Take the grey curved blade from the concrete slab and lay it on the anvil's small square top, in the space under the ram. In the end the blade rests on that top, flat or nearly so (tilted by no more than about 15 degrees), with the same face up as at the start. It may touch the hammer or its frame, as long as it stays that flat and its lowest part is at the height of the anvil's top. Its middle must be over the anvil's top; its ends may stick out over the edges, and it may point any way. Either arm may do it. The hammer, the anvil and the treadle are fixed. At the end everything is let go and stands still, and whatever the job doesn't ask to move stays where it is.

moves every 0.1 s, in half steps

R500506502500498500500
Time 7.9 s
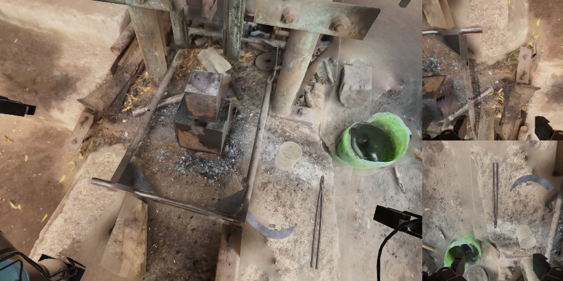C560 R593623280513589544405499531088 L384619345516586548405500531087

R503520510498490500500
R507544521496480500500
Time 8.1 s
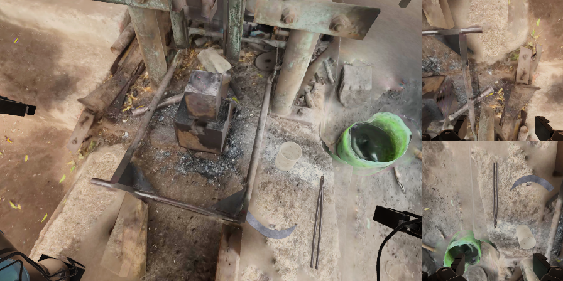C560 R593624280513589544404499529088 L384619345516586548405500531087

R508576535494466501500
R508608549492452501500
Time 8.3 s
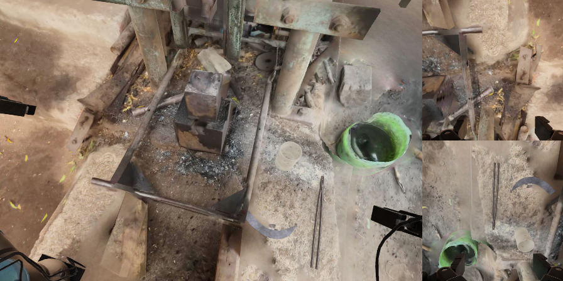C560 R594628282510590543403499524088 L384619345516586548405500531087

R502640560492438501500
R492670567490426501500
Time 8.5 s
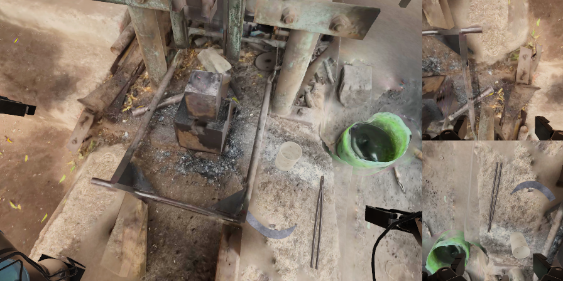C560 R594636286505590543401500512088 L384619345516586548405500531087

R479696571492416503500
R462718569494408503500
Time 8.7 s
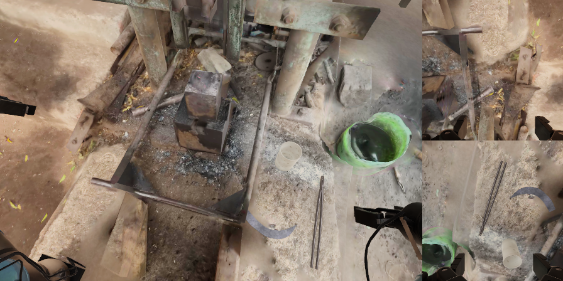C560 R593647290497591541400499495088 L384619345516586548405500531087

R441734562497402504500
R420744552499398506500
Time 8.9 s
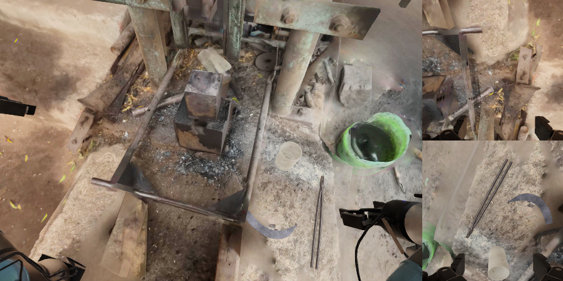C560 R591661294488592538403498475088 L384619345516586548405500531087

R432688535501422506500
R416688525503420506500
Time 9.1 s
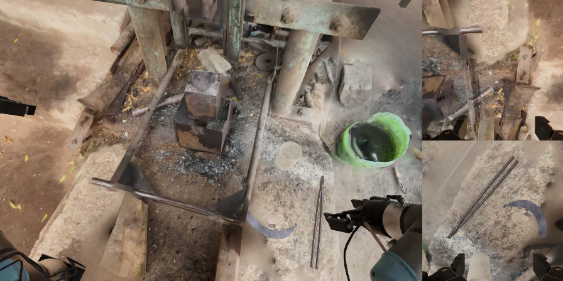C560 R586674297480591535410497457088 L384619345516586548405500531087

R403688512507420507500
R383698501509414509500
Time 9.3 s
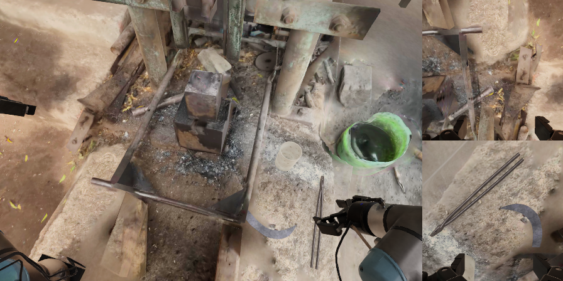C560 R581685298473591532418496443088 L384619345516586548405500531087

R368700488511410511500
R360690477514412512500
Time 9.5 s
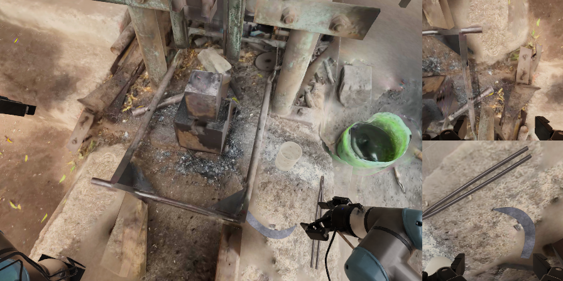C560 R573697297466590529430496429088 L384619345516586548405500531087

R359672467514418512500
R366650460516426512500
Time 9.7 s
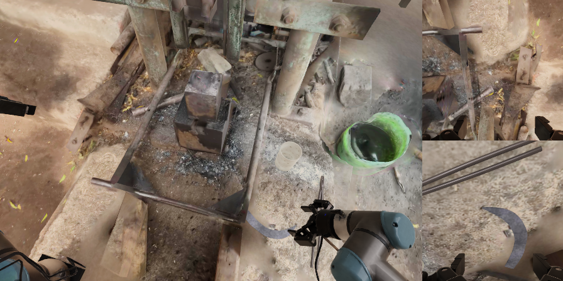C560 R565708296459588524444497417088 L384619345516586548405500531087

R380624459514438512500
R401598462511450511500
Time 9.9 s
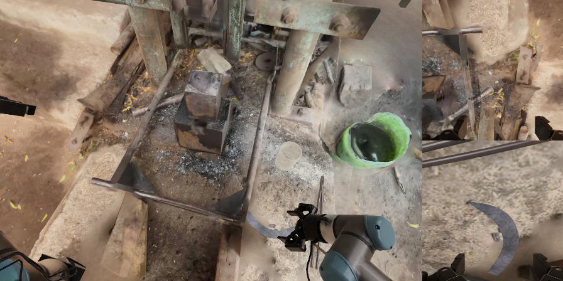C560 R558716293453586521456498410088 L384619345516586548405500531087

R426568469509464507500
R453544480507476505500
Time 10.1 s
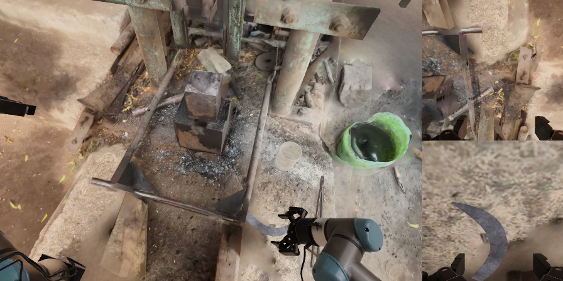C560 R553721291450585518464499407088 L384619345516586548405500531087

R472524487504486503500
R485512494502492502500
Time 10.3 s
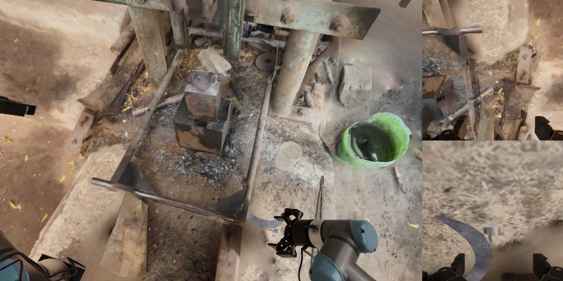C560 R551722290449584518467500406088 L384619345516586548405500531087

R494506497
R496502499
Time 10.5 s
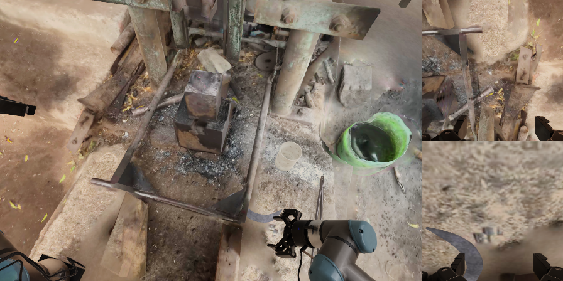C560 R550723290449584517468500405088 L384619345516586548405500531087

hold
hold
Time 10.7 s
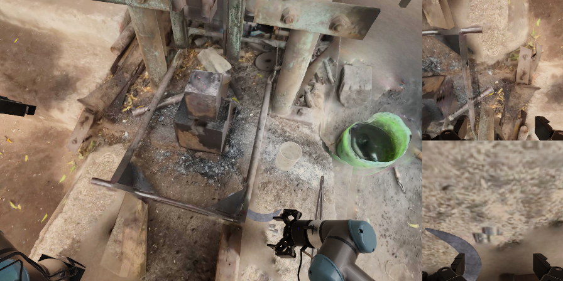C560 R550723290448584517468500405088 L384619345516586548405500531087

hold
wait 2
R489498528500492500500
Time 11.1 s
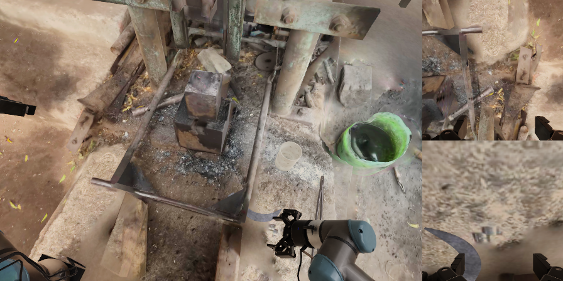C560 R550723290448584517469500405088 L384619345516586548405500531087

R460498582500476500500
R443500610500470500500
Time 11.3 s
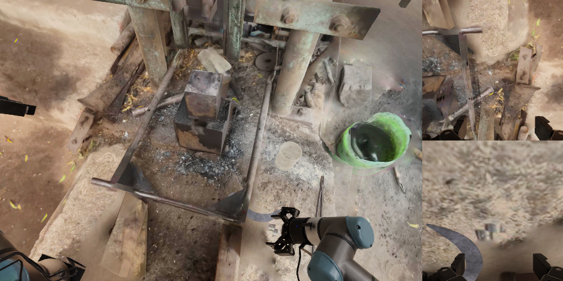C560 R548723293448584515472500404088 L384619345516586548405500531087

R448500597500472500500
R461502571500480500500
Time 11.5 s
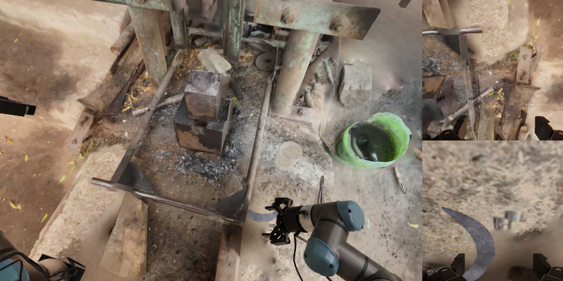C560 R545723300447584511478500402088 L384619345516586548405500531087

R477500541500488500500
R489500522
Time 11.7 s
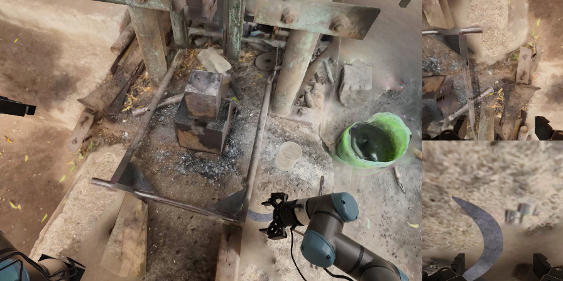C560 R543723303446584510481500402088 L384619345516586548405500531087

R495500511
R499500506
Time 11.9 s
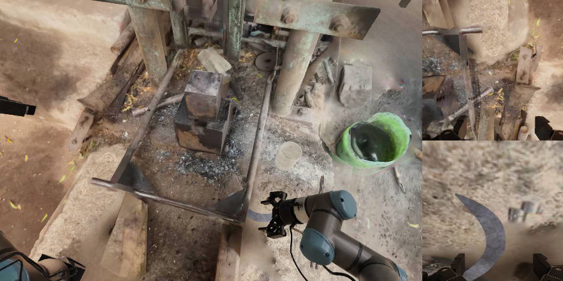C560 R542723303446584509482500402088 L384619345516586548405500531087

hold
hold
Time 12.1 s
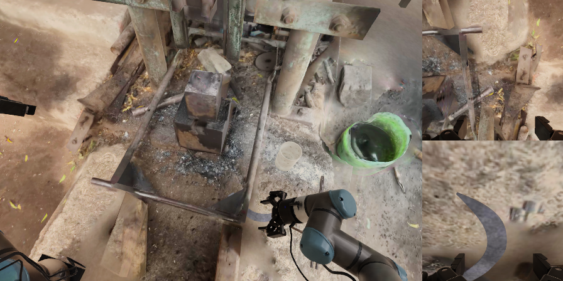C560 R542723304446584509483500402088 L384619345516586548405500531087

hold
hold
hold
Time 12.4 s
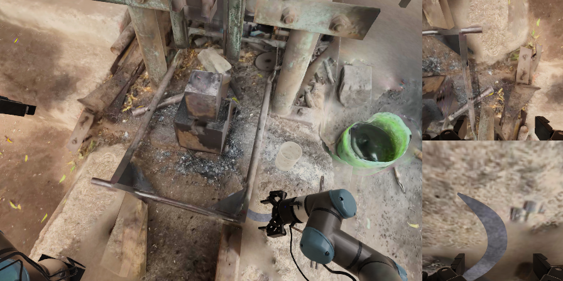C560 R542723304446584509483500402088 L384619345516586548405500531087

R502502498500502500460
R502504498500502500460
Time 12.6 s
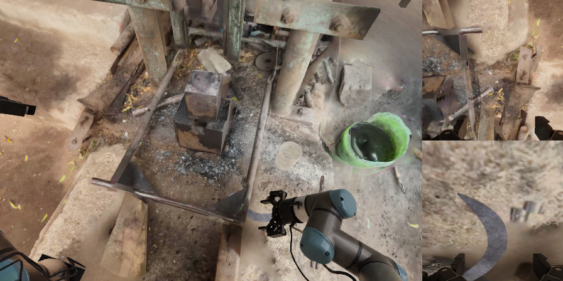C560 R542723304446584509482500402088 L384619345516586548405500531087

R500506498500502500460
R500506498
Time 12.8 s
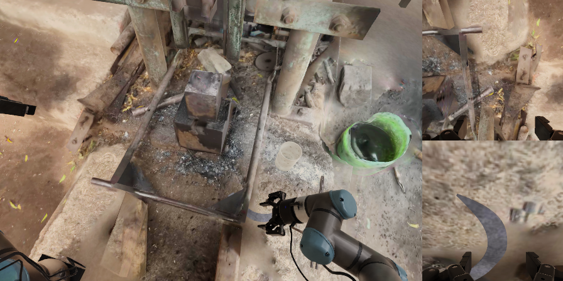C560 R543723304447584510482500402065 L384619345516586548405500531087

R500506500500500500472
R500508500500500500487
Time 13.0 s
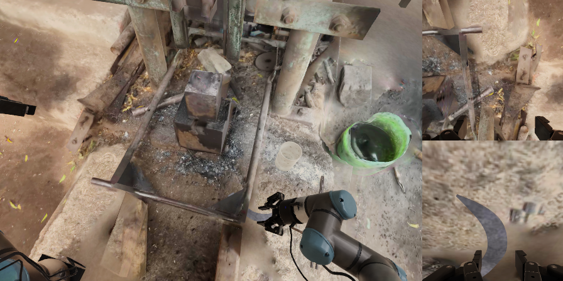C560 R543724304447584510482500402048 L384619345516586548405500531087

R500508500
R498510500
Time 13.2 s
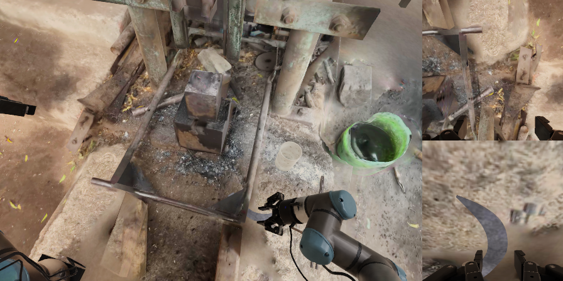C560 R543724304447584510482500402045 L384619345516586548405500531087

R498510500
R498508500
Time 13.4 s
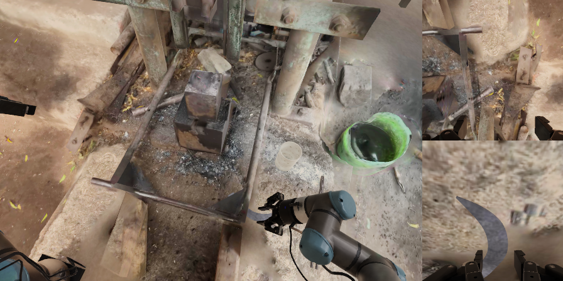C560 R543725304447584510481500402045 L384619345516586548405500531087

R498508500
R498508500
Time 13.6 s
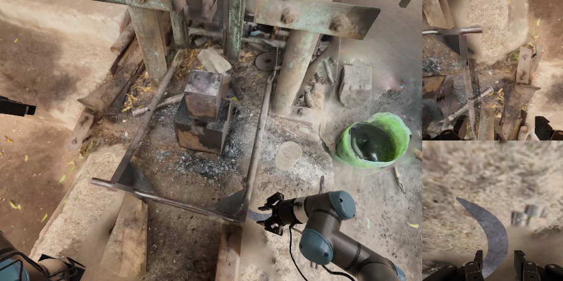C560 R543725304447584510481500402045 L384619345516586548405500531087

R498508498
R498510498
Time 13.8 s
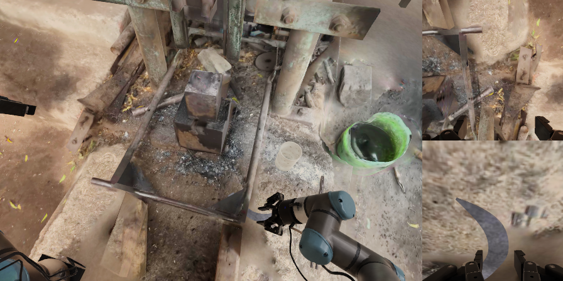C560 R543725304447584510481500402045 L384619345516586548405500531087

R498508498
R498508498
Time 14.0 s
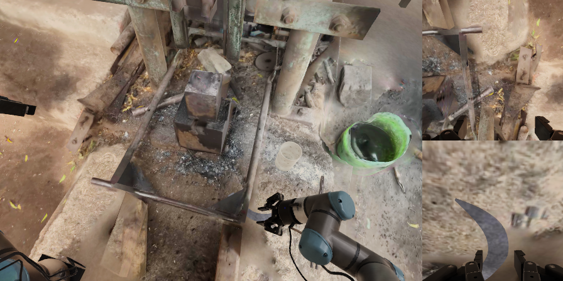C560 R543726304447584510481500402045 L384619345516586548405500531087

R498508500
R498510500
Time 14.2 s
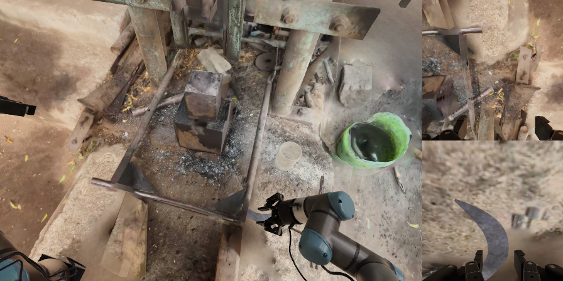C560 R543726304447584510481500402045 L384619345516586548405500531087

R498510500
R498508500
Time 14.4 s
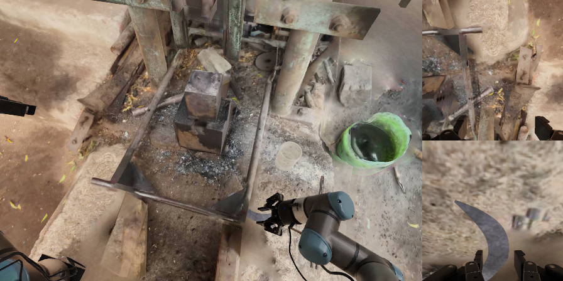C560 R543727304447584510481500402045 L384619345516586548405500531087

R498508498
R498508498
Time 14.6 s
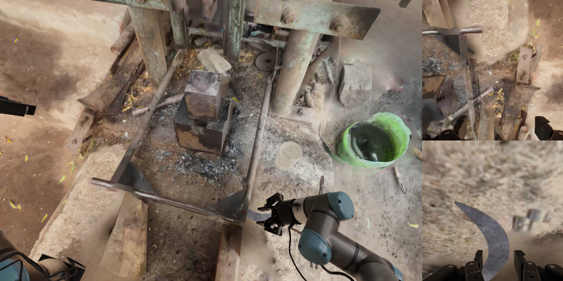C560 R543727304447584510481500402045 L384619345516586548405500531087

R498506498
R498506498
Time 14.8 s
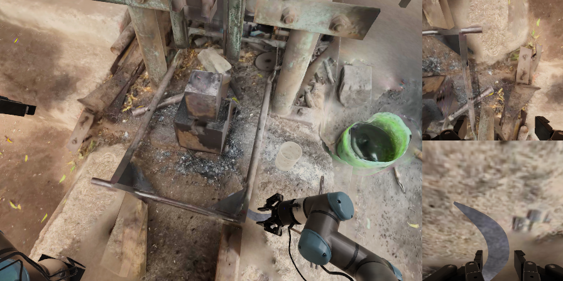C560 R543728304447584510481500402045 L384619345516586548405500531087

R498506498
R498504498
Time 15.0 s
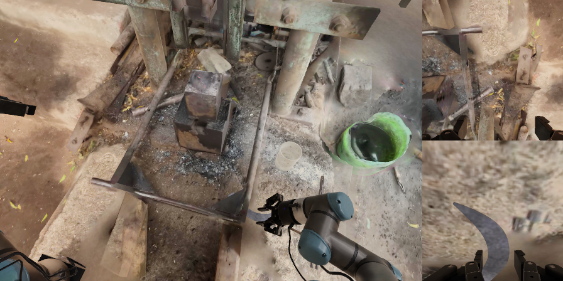C560 R543728304447584510481500402045 L384619345516586548405500531087

R498504500
hold
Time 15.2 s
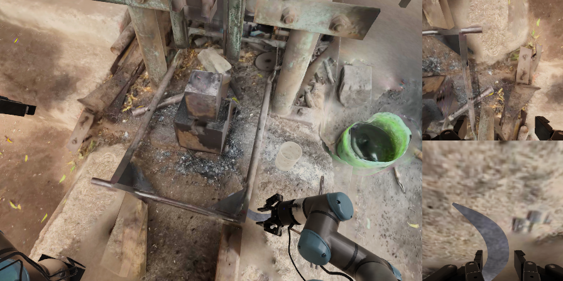C560 R543728304447584510481500402045 L384619345516586548405500531087

R498502500
R500502500
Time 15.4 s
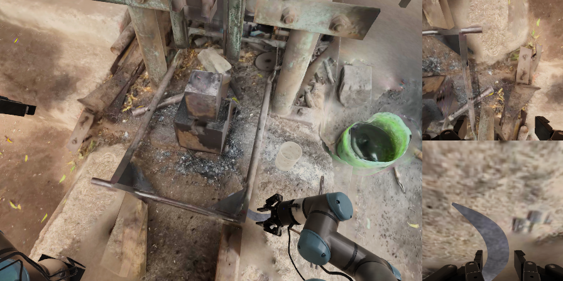C560 R543728304447584510482500402045 L384619345516586548405500531087

hold
R500502500
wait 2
R500502500
hold
R500502500
R500502500
R500504500
R500500500
hold
R500498498
R500496498
R502494498
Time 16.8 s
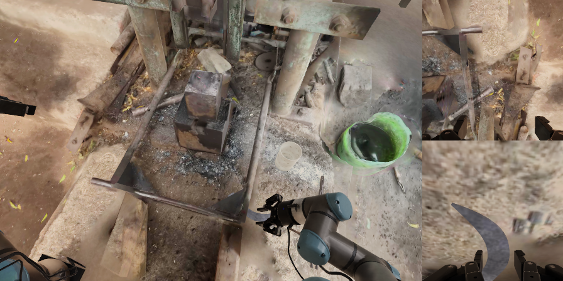C560 R542729304446584510482500402045 L384619345516586548405500531087

R502492500
R502494500
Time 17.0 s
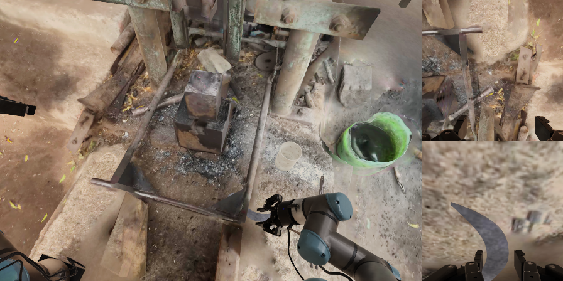C560 R542728304446584510482499402045 L384619345516586548405500531087

R502494502
R502496502
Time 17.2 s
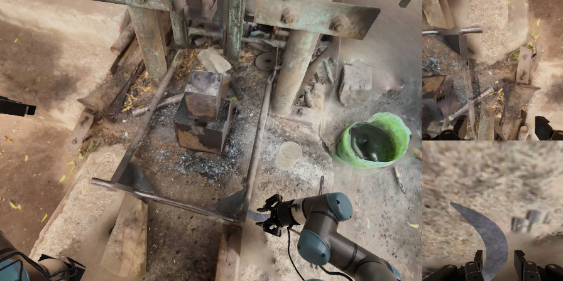C560 R542728304446584510482499402045 L384619345516586548405500531087

R502496502
R502496504
R502498502
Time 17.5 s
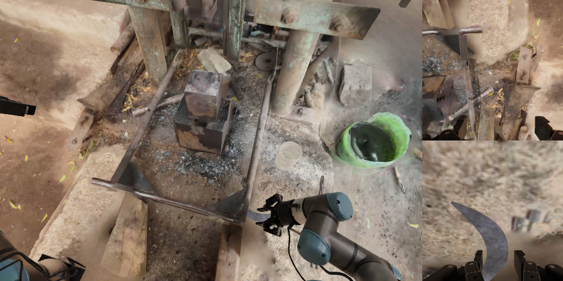C560 R542728304446584510482500402045 L384619345516586548405500531087

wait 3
R500502500
R500504500
R500504500
R500504500
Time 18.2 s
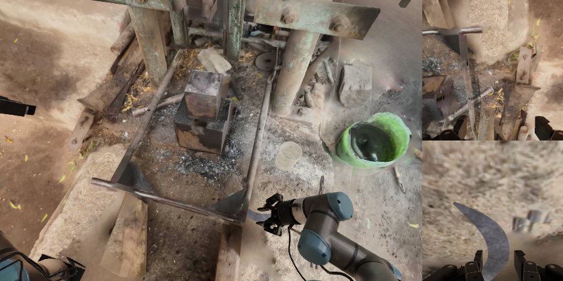C560 R543728304447584510482500402045 L384619345516586548405500531087

R500504500
hold
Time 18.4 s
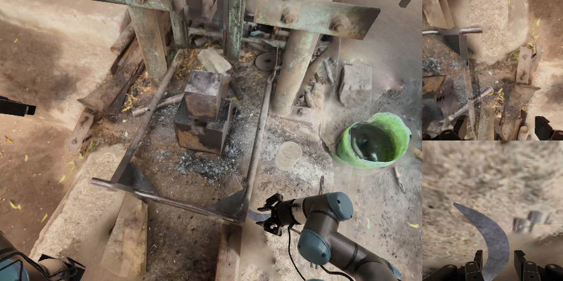C560 R543728304447584510482500402045 L384619345516586548405500531087

hold
hold
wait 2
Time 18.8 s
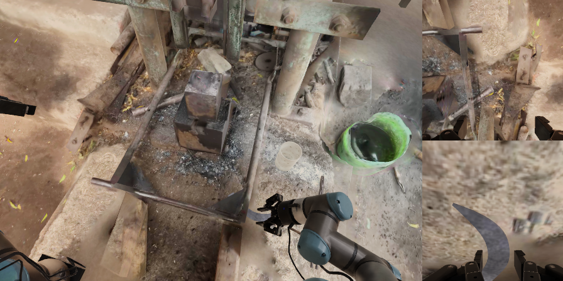C560 R543728304447584510482500402045 L384619345516586548405500531087

R500500500500500500460
R500500500500500500460
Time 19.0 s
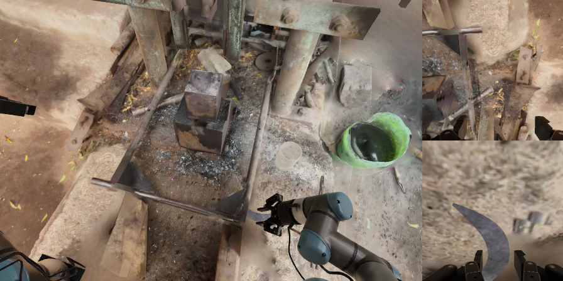C560 R543728304447584510482500402045 L384619345516586548405500531087

R500500500500500500460
hold
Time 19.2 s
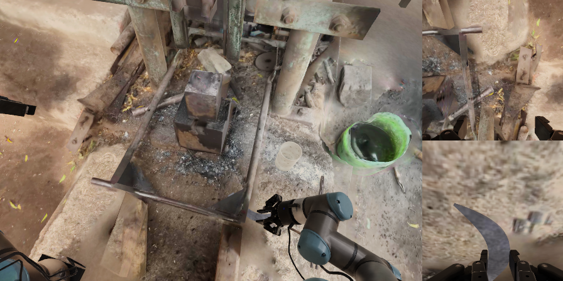C560 R543728304447584510482500402032 L384619345516586548405500531087

R500500500500500500468
R500500500500500500468
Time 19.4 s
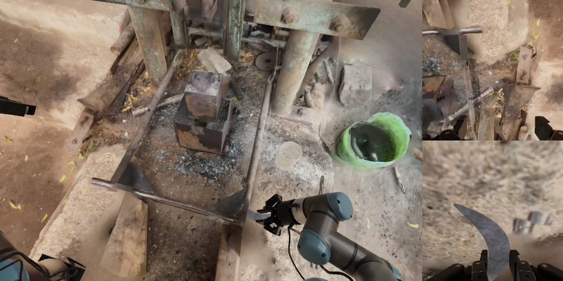C560 R543728304447584510482500402032 L384619345516586548405500531087

R500500500500500500468
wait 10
R512496497
R522494495500504500490
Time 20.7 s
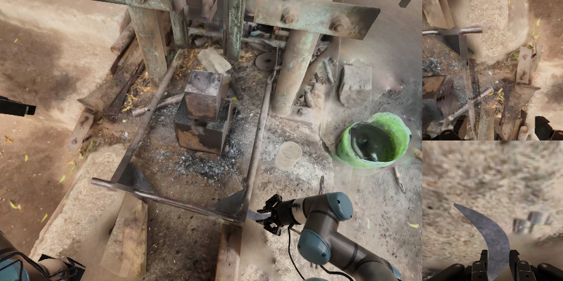C560 R543728304446584510482500402032 L384619345516586548405500531087

R528492495
R535490494500506500490
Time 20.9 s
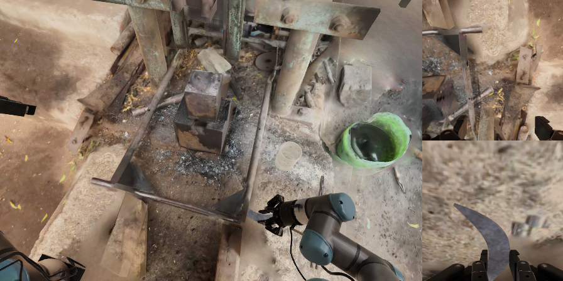C560 R545728304447584510481500402032 L384619345516586548405500531087

R540488495500508500490
R544488495500508500490
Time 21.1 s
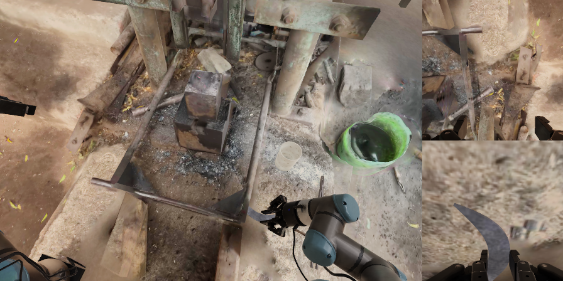C560 R547727303447584511479499402032 L384619345516586548405500531087

R546488494500510500490
R546488494502510500490
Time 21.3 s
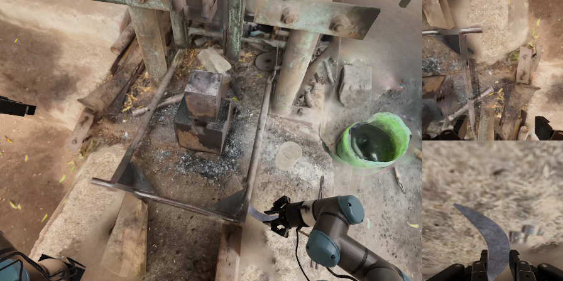C560 R549727303447584512477499403032 L384619345516586548405500531087

R546486496502510500490
R546484498502510500490
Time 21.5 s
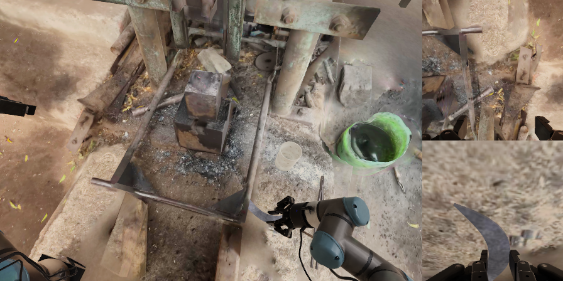C560 R552726303447584513475500403032 L384619345516586548405500531087

R546484498500510500490
R546482498500510500490
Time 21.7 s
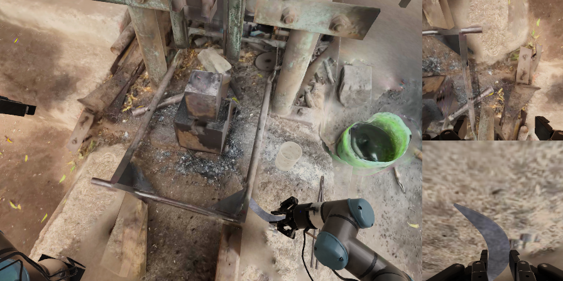C560 R555725302447584514473500404032 L384619345516586548405500531087

R548480500500512500490
R548480500500512500490
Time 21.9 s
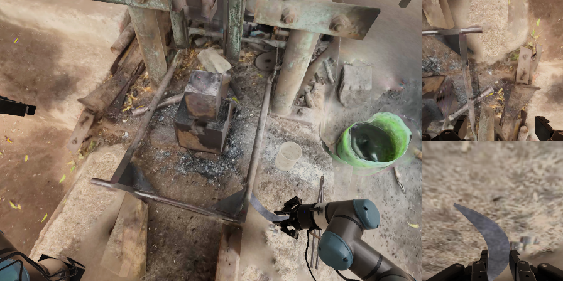C560 R558724302448584515471500404032 L384619345516586548405500531087

R542482501500510500490
R564454512500520500490
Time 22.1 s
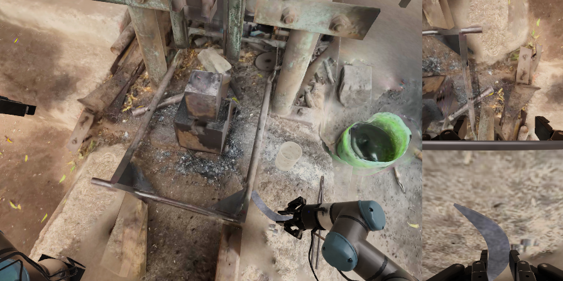C560 R560723302448584517469499405032 L384619345516586548405500531087

R587426521500528500490
R588388541500538498490
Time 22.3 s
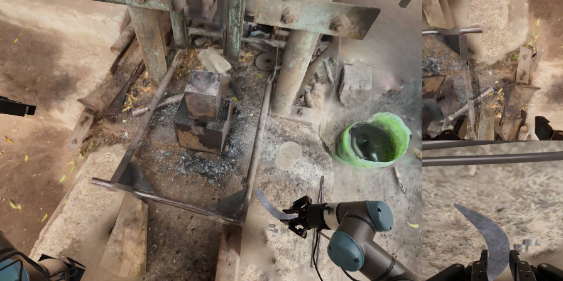C560 R565720303449584519464499407032 L384619345516586548405500531087

R582360558500544498490
R558340573500550500490
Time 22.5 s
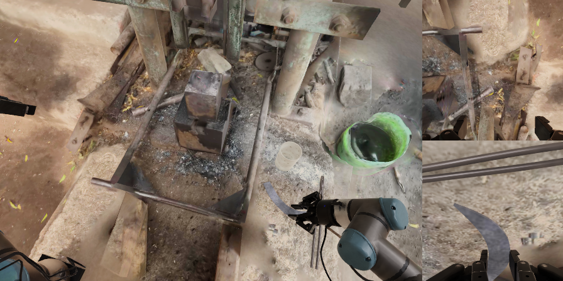C560 R570712306451584523456499410032 L384619345516586548405500531087

R536370560502538500490
R518364566502540500490
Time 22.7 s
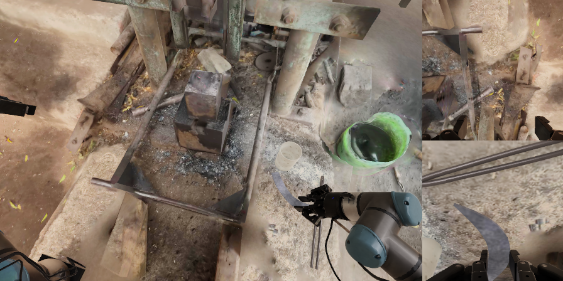C560 R573703310454584528447499415032 L384619345516586548405500531087

R501360572502542500490
R488348584500546500490
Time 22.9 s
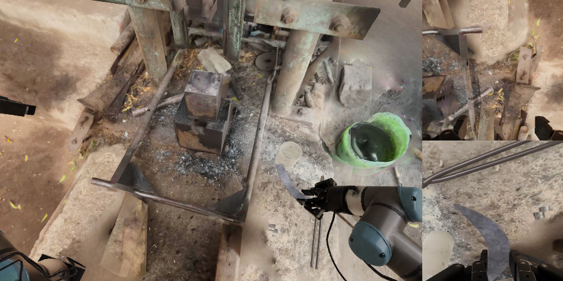C560 R574696314456584532441500419032 L384619345516586548405500531087

R486378568500538500490
R475372574500540500490
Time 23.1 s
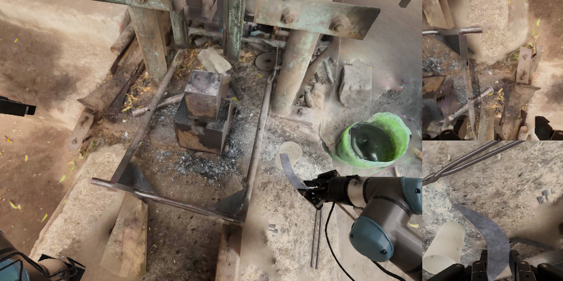C560 R573687319459584535434499425032 L384619345516586548405500531087

R467366577502540500490
R456354586502544500490
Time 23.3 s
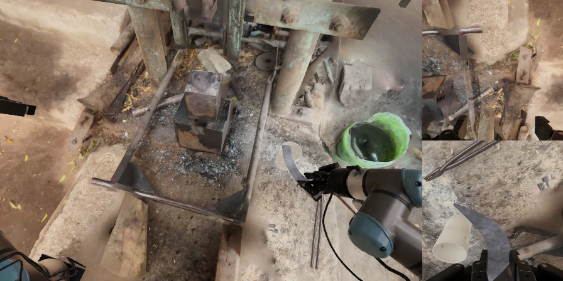C560 R571680323462584539428499431032 L384619345516586548405500531087

R464382569502536500490
R459376574502538500490
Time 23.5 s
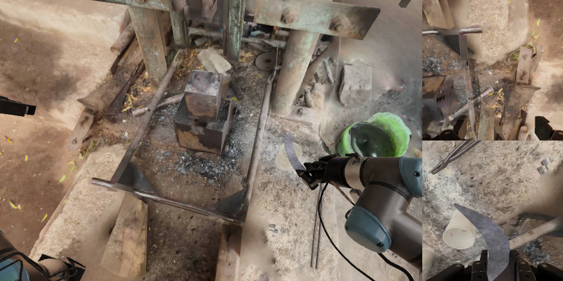C560 R569672328466584542422499437032 L384619345516586548405500531087

R451372579502540500490
R445360590500542500490
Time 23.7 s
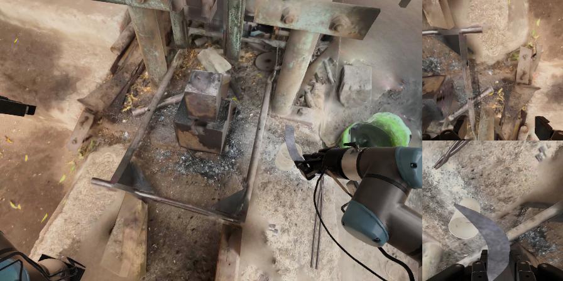C560 R566665333469584544417500444032 L384619345516586548405500531087

R453386572500534500490
R447382577502534500490
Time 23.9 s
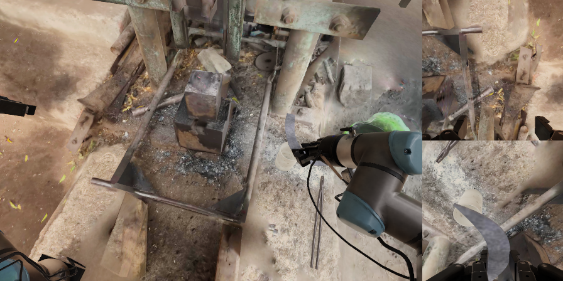C560 R563658338473584547413500451032 L384619345516586548405500531087

R442380582502536500490
R434376587502532500490
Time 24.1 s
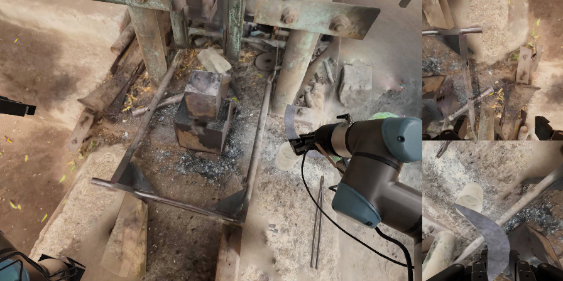C560 R560651342477584548410500457032 L384619345516586548405500531087

R431376591500530500490
R444404569500522500490
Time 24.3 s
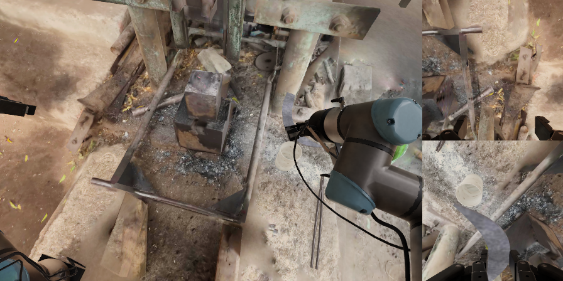C560 R556644348480584550407500463032 L384619345516586548405500531087

R462436547500514502490
R477462527500508500490
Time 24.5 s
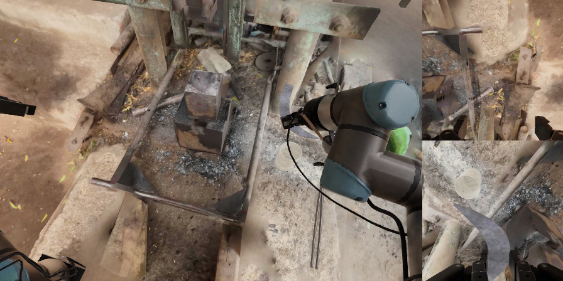C560 R554639351482584551406500466032 L384619345516586548405500531087

R488480514
R493490507
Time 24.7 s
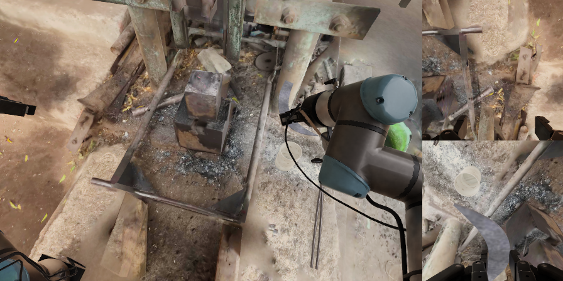C560 R553638352482584551406500467032 L384619345516586548405500531087

R496494502
hold
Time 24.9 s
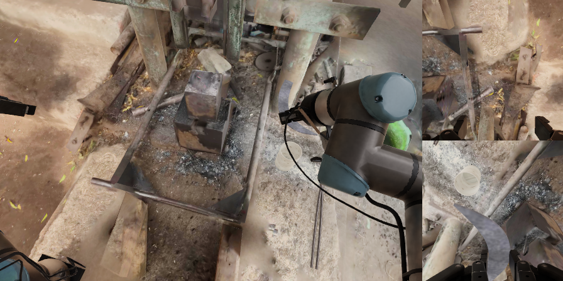C560 R552637352482584551405500467032 L384619345516586548405500531087

hold
hold
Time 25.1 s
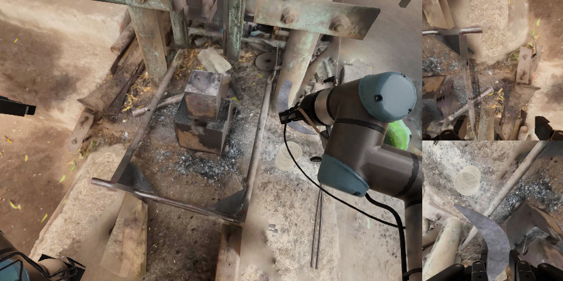C560 R552637352482584551405500467032 L384619345516586548405500531087

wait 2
R489502511
R457502542
R404504587498502500490
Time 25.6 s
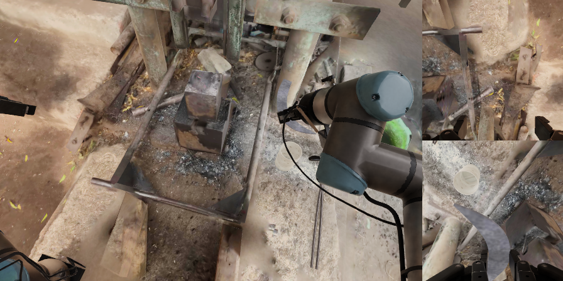C560 R551637354482584551405500467032 L384619345516586548405500531087

R339506631496506499490
R272512662498508498490
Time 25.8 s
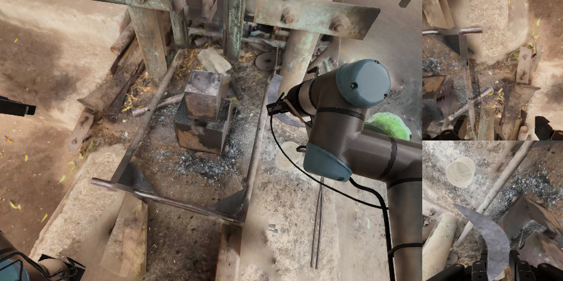C560 R543637361483585550405500468032 L384619345516586548405500531087

R303512634498508498490
R265520634500508500490
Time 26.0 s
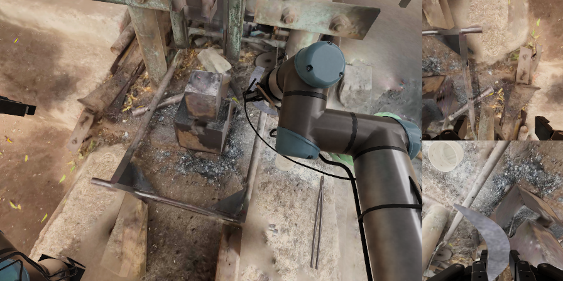C560 R529638370484585550405500470032 L384619345516586548405500531087

R322516593502506500490
R294522590502506502490
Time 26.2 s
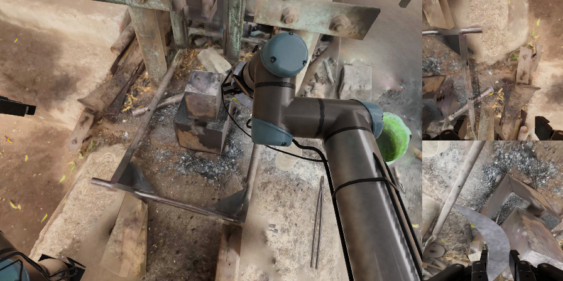C560 R517639377485585550404500471032 L384619345516586548405500531087

R286526579504506501490
R307524565504506501490
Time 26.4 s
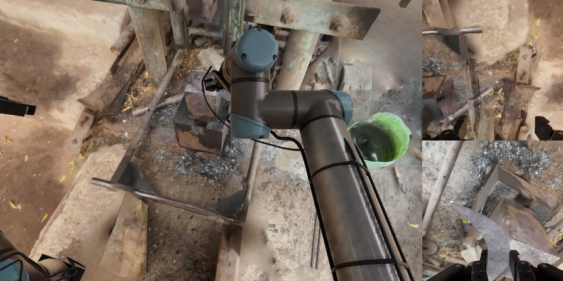C560 R505641382485585551404500472032 L384619345516586548405500531087

R354518544502506502490
R407512528
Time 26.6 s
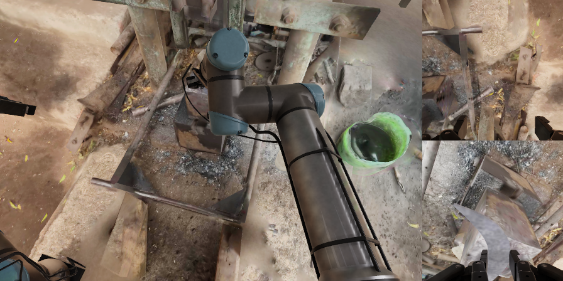C560 R495642385486584552404500473032 L384619345516586548405500531087

R449506514
R477504507
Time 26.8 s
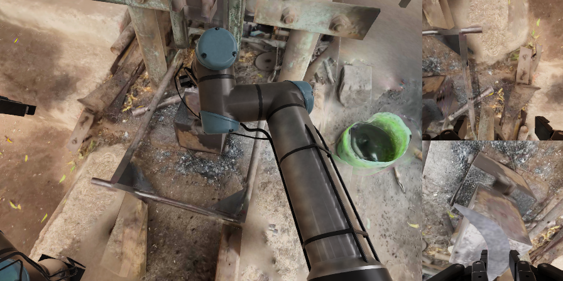C560 R491642386486584552403500474032 L384619345516586548405500531087

R488502503
R496502502
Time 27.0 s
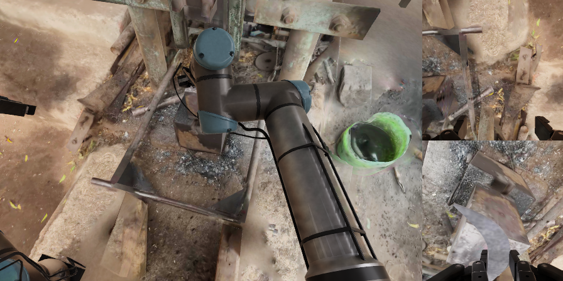C560 R491642386486584552403500474032 L384619345516586548405500531087

hold
hold
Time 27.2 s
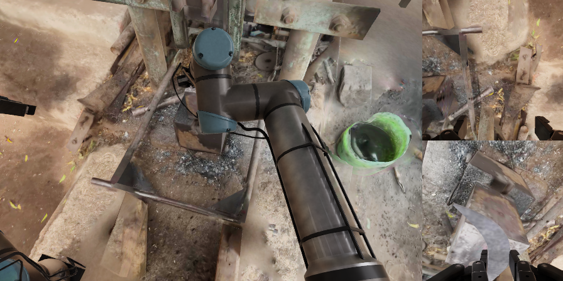C560 R490643386486584552403499474032 L384619345516586548405500531087

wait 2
R502500500
R502502498
R504504498
R504506498
R503506496
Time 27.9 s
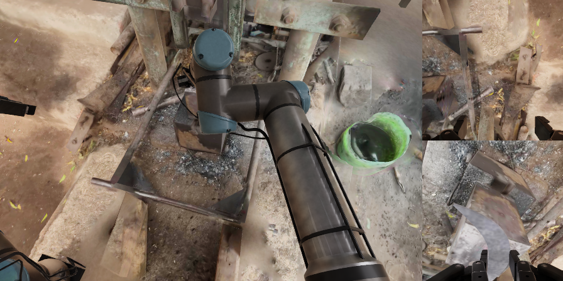C560 R491643386486584552403500474032 L384619345516586548405500531087

R503506496
R503504496
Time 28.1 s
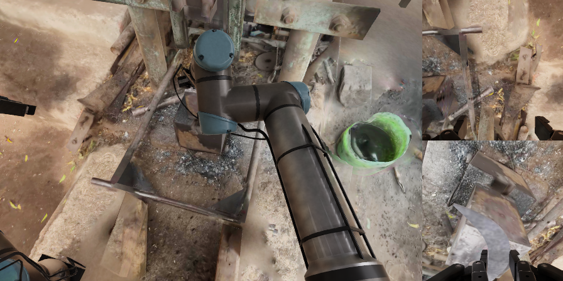C560 R491644386486584552403500474032 L384619345516586548405500531087

R503506496
R503506496
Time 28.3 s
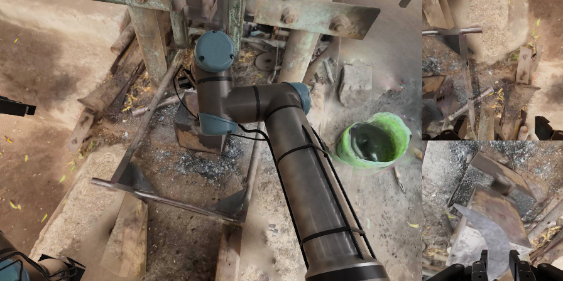C560 R491644386486584552403500474032 L384619345516586548405500531087

R502504498
R502504498
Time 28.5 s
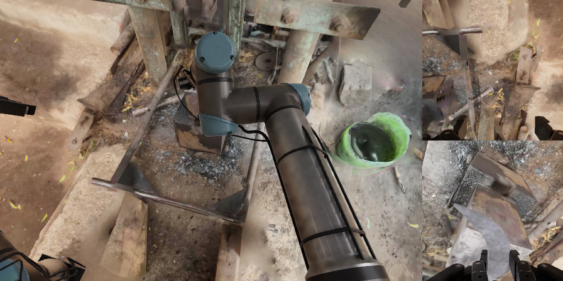C560 R491644386486584552403500474032 L384619345516586548405500531087

R502504498
R502504498
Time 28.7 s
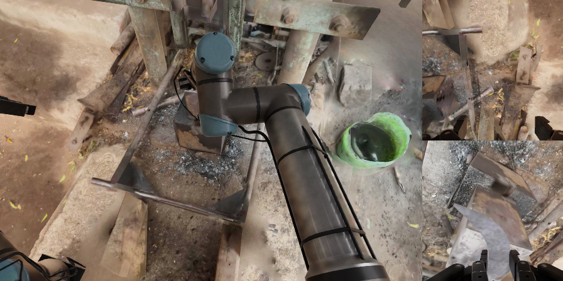C560 R491645386486584552403500474032 L384619345516586548405500531087

R502506498
R502506498
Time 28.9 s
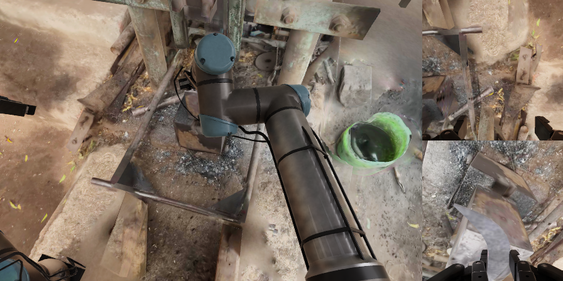C560 R491645386486584552403500474032 L384619345516586548405500531087

R500506498
R500504498
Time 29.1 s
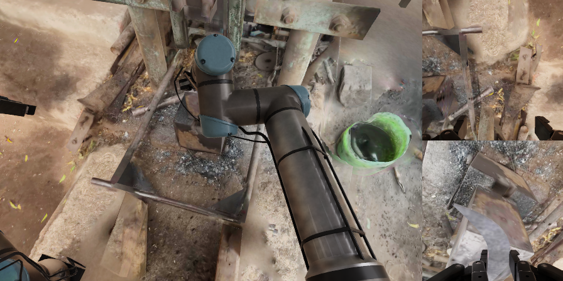C560 R491646386486584552403500474032 L384619345516586548405500531087

R500504498
R500500500
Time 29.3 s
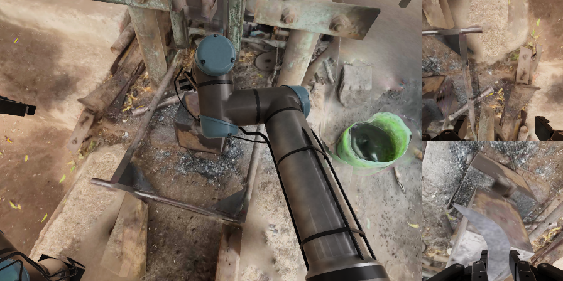C560 R491646386486584552403500474032 L384619345516586548405500531087

hold
hold
hold
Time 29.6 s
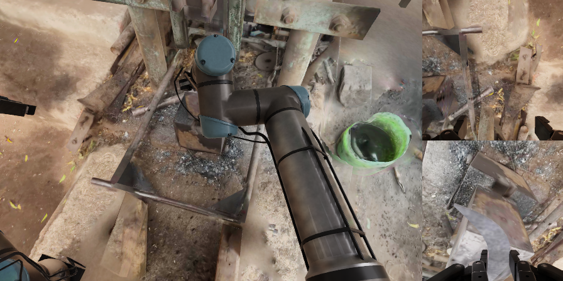C560 R491646386486584552403500474032 L384619345516586548405500531087

R500500500500500500525
R500498500500500500525
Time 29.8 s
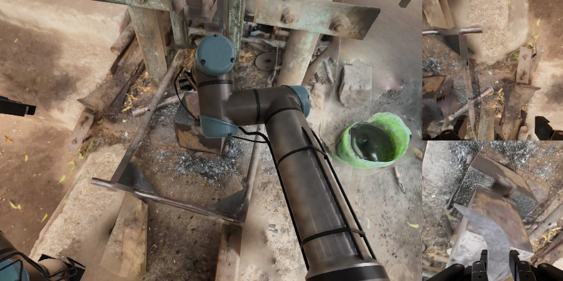C560 R491646386486584552403500474032 L384619345516586548405500531087

R500498500500500500525
R500498500500500500525
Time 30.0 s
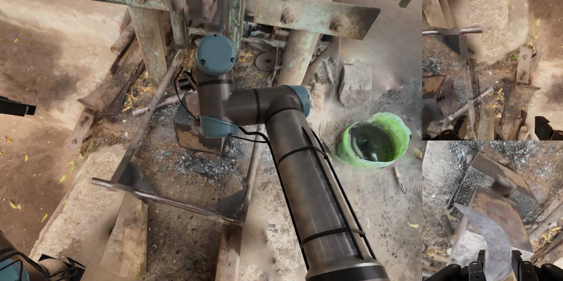C560 R491645386486584552403500474046 L384619345516586548405500531087

R501492496500500500518
R503488492
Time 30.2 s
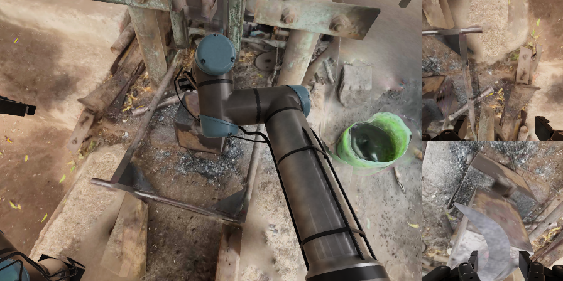C560 R491645386486584552403500474056 L384619345516586548405500531087

R507470475
R511454460
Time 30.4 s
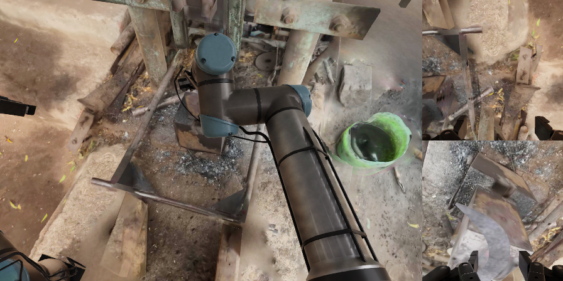C560 R492644385486584552403500474056 L384619345516586548405500531087

R516434435500500500531
R522420415500500500531
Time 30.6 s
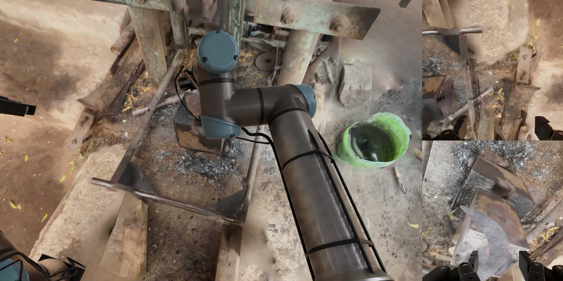C560 R493640382486584552403500474056 L384619345516586548405500531087

R527410396500500500531
R530404385500500500531
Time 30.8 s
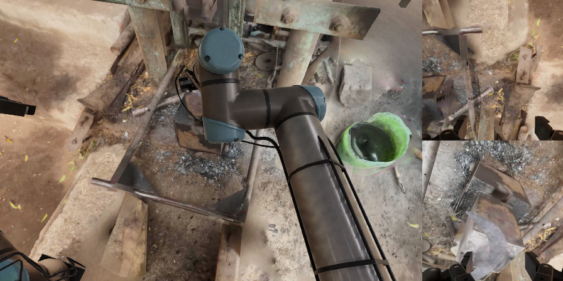C560 R494635376486584552403500474078 L384619345516586548405500531087

R531402379500500500517
R533404375
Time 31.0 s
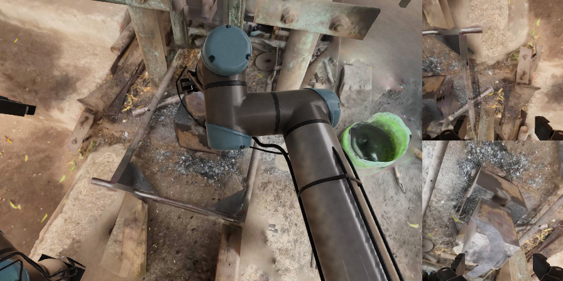C560 R496629369486584552403500474087 L384619345516586548405500531087

R529412381
R529420390
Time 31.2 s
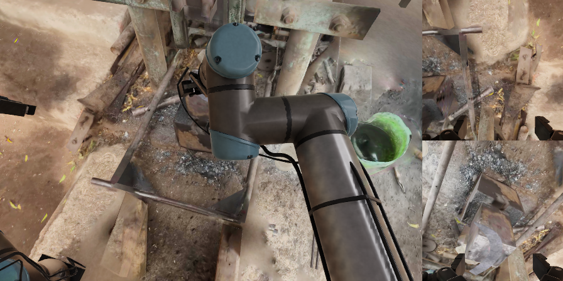C560 R498623362486584552403500474087 L384619345516586548405500531087

R520442419
R513462446
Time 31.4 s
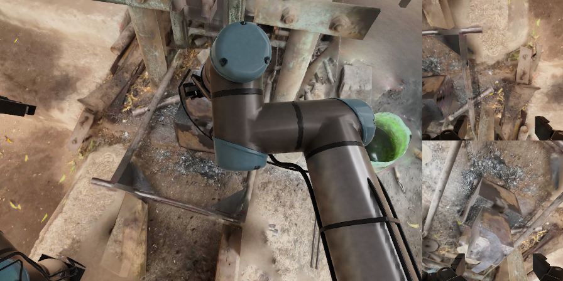C560 R499619356486584552403500474087 L384619345516586548405500531087

R508480469
R504492483
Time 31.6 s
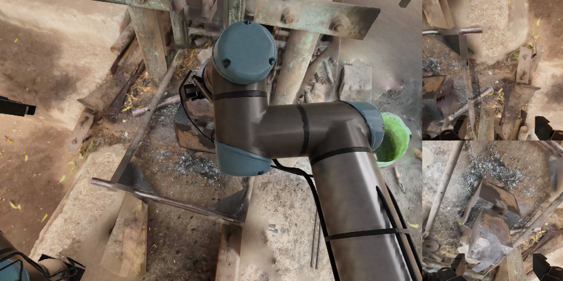C560 R500617354486584552403500474087 L384619345516586548405500531087

R503498492
R501500496
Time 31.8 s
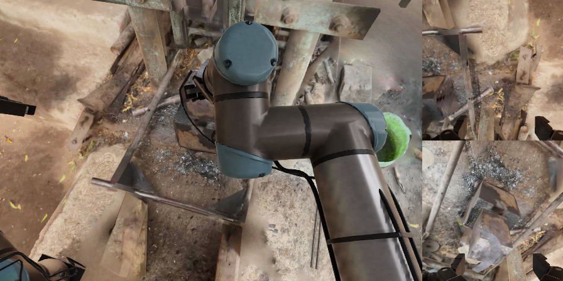C560 R500617353486584552403500474087 L384619345516586548405500531087

hold
hold
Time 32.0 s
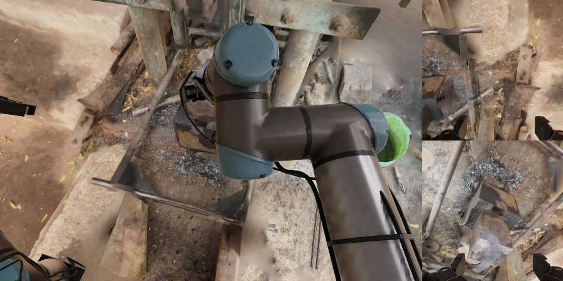C560 R500617353486584552403500474087 L384619345516586548405500531087

hold
hold
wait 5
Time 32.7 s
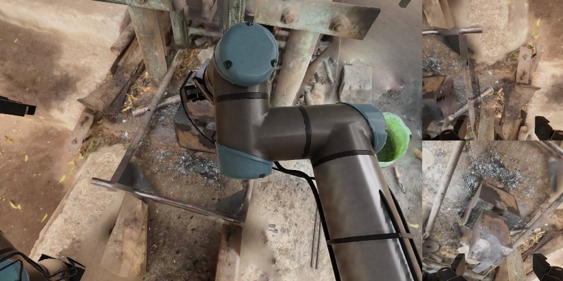C560 R500617353486584552403500474087 L384619345516586548405500531087

hold
hold
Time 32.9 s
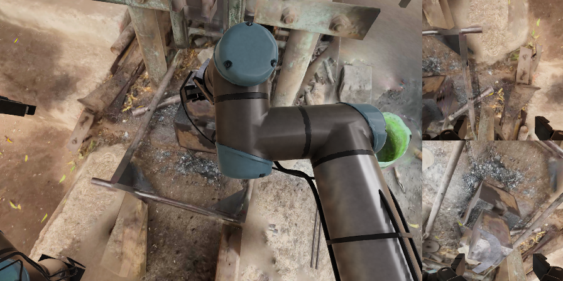C560 R500618353486584552403500474087 L384619345516586548405500531087

hold
hold
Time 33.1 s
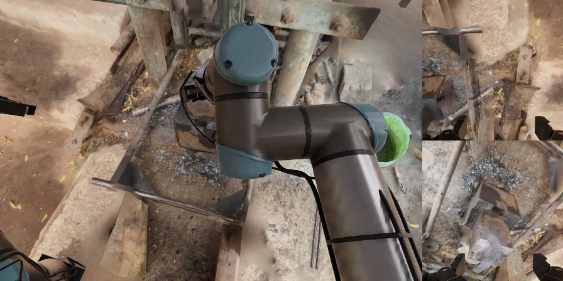C560 R500617353486584552403500474087 L384619345516586548405500531087

hold
hold
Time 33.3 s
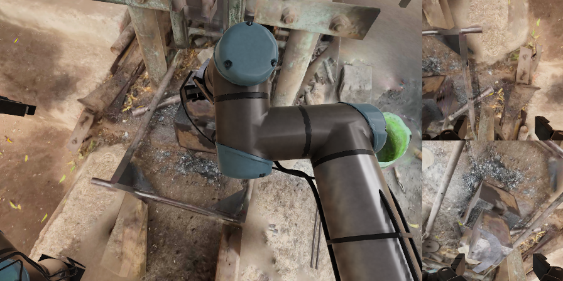C560 R500617353486584552403500474087 L384619345516586548405500531087

done
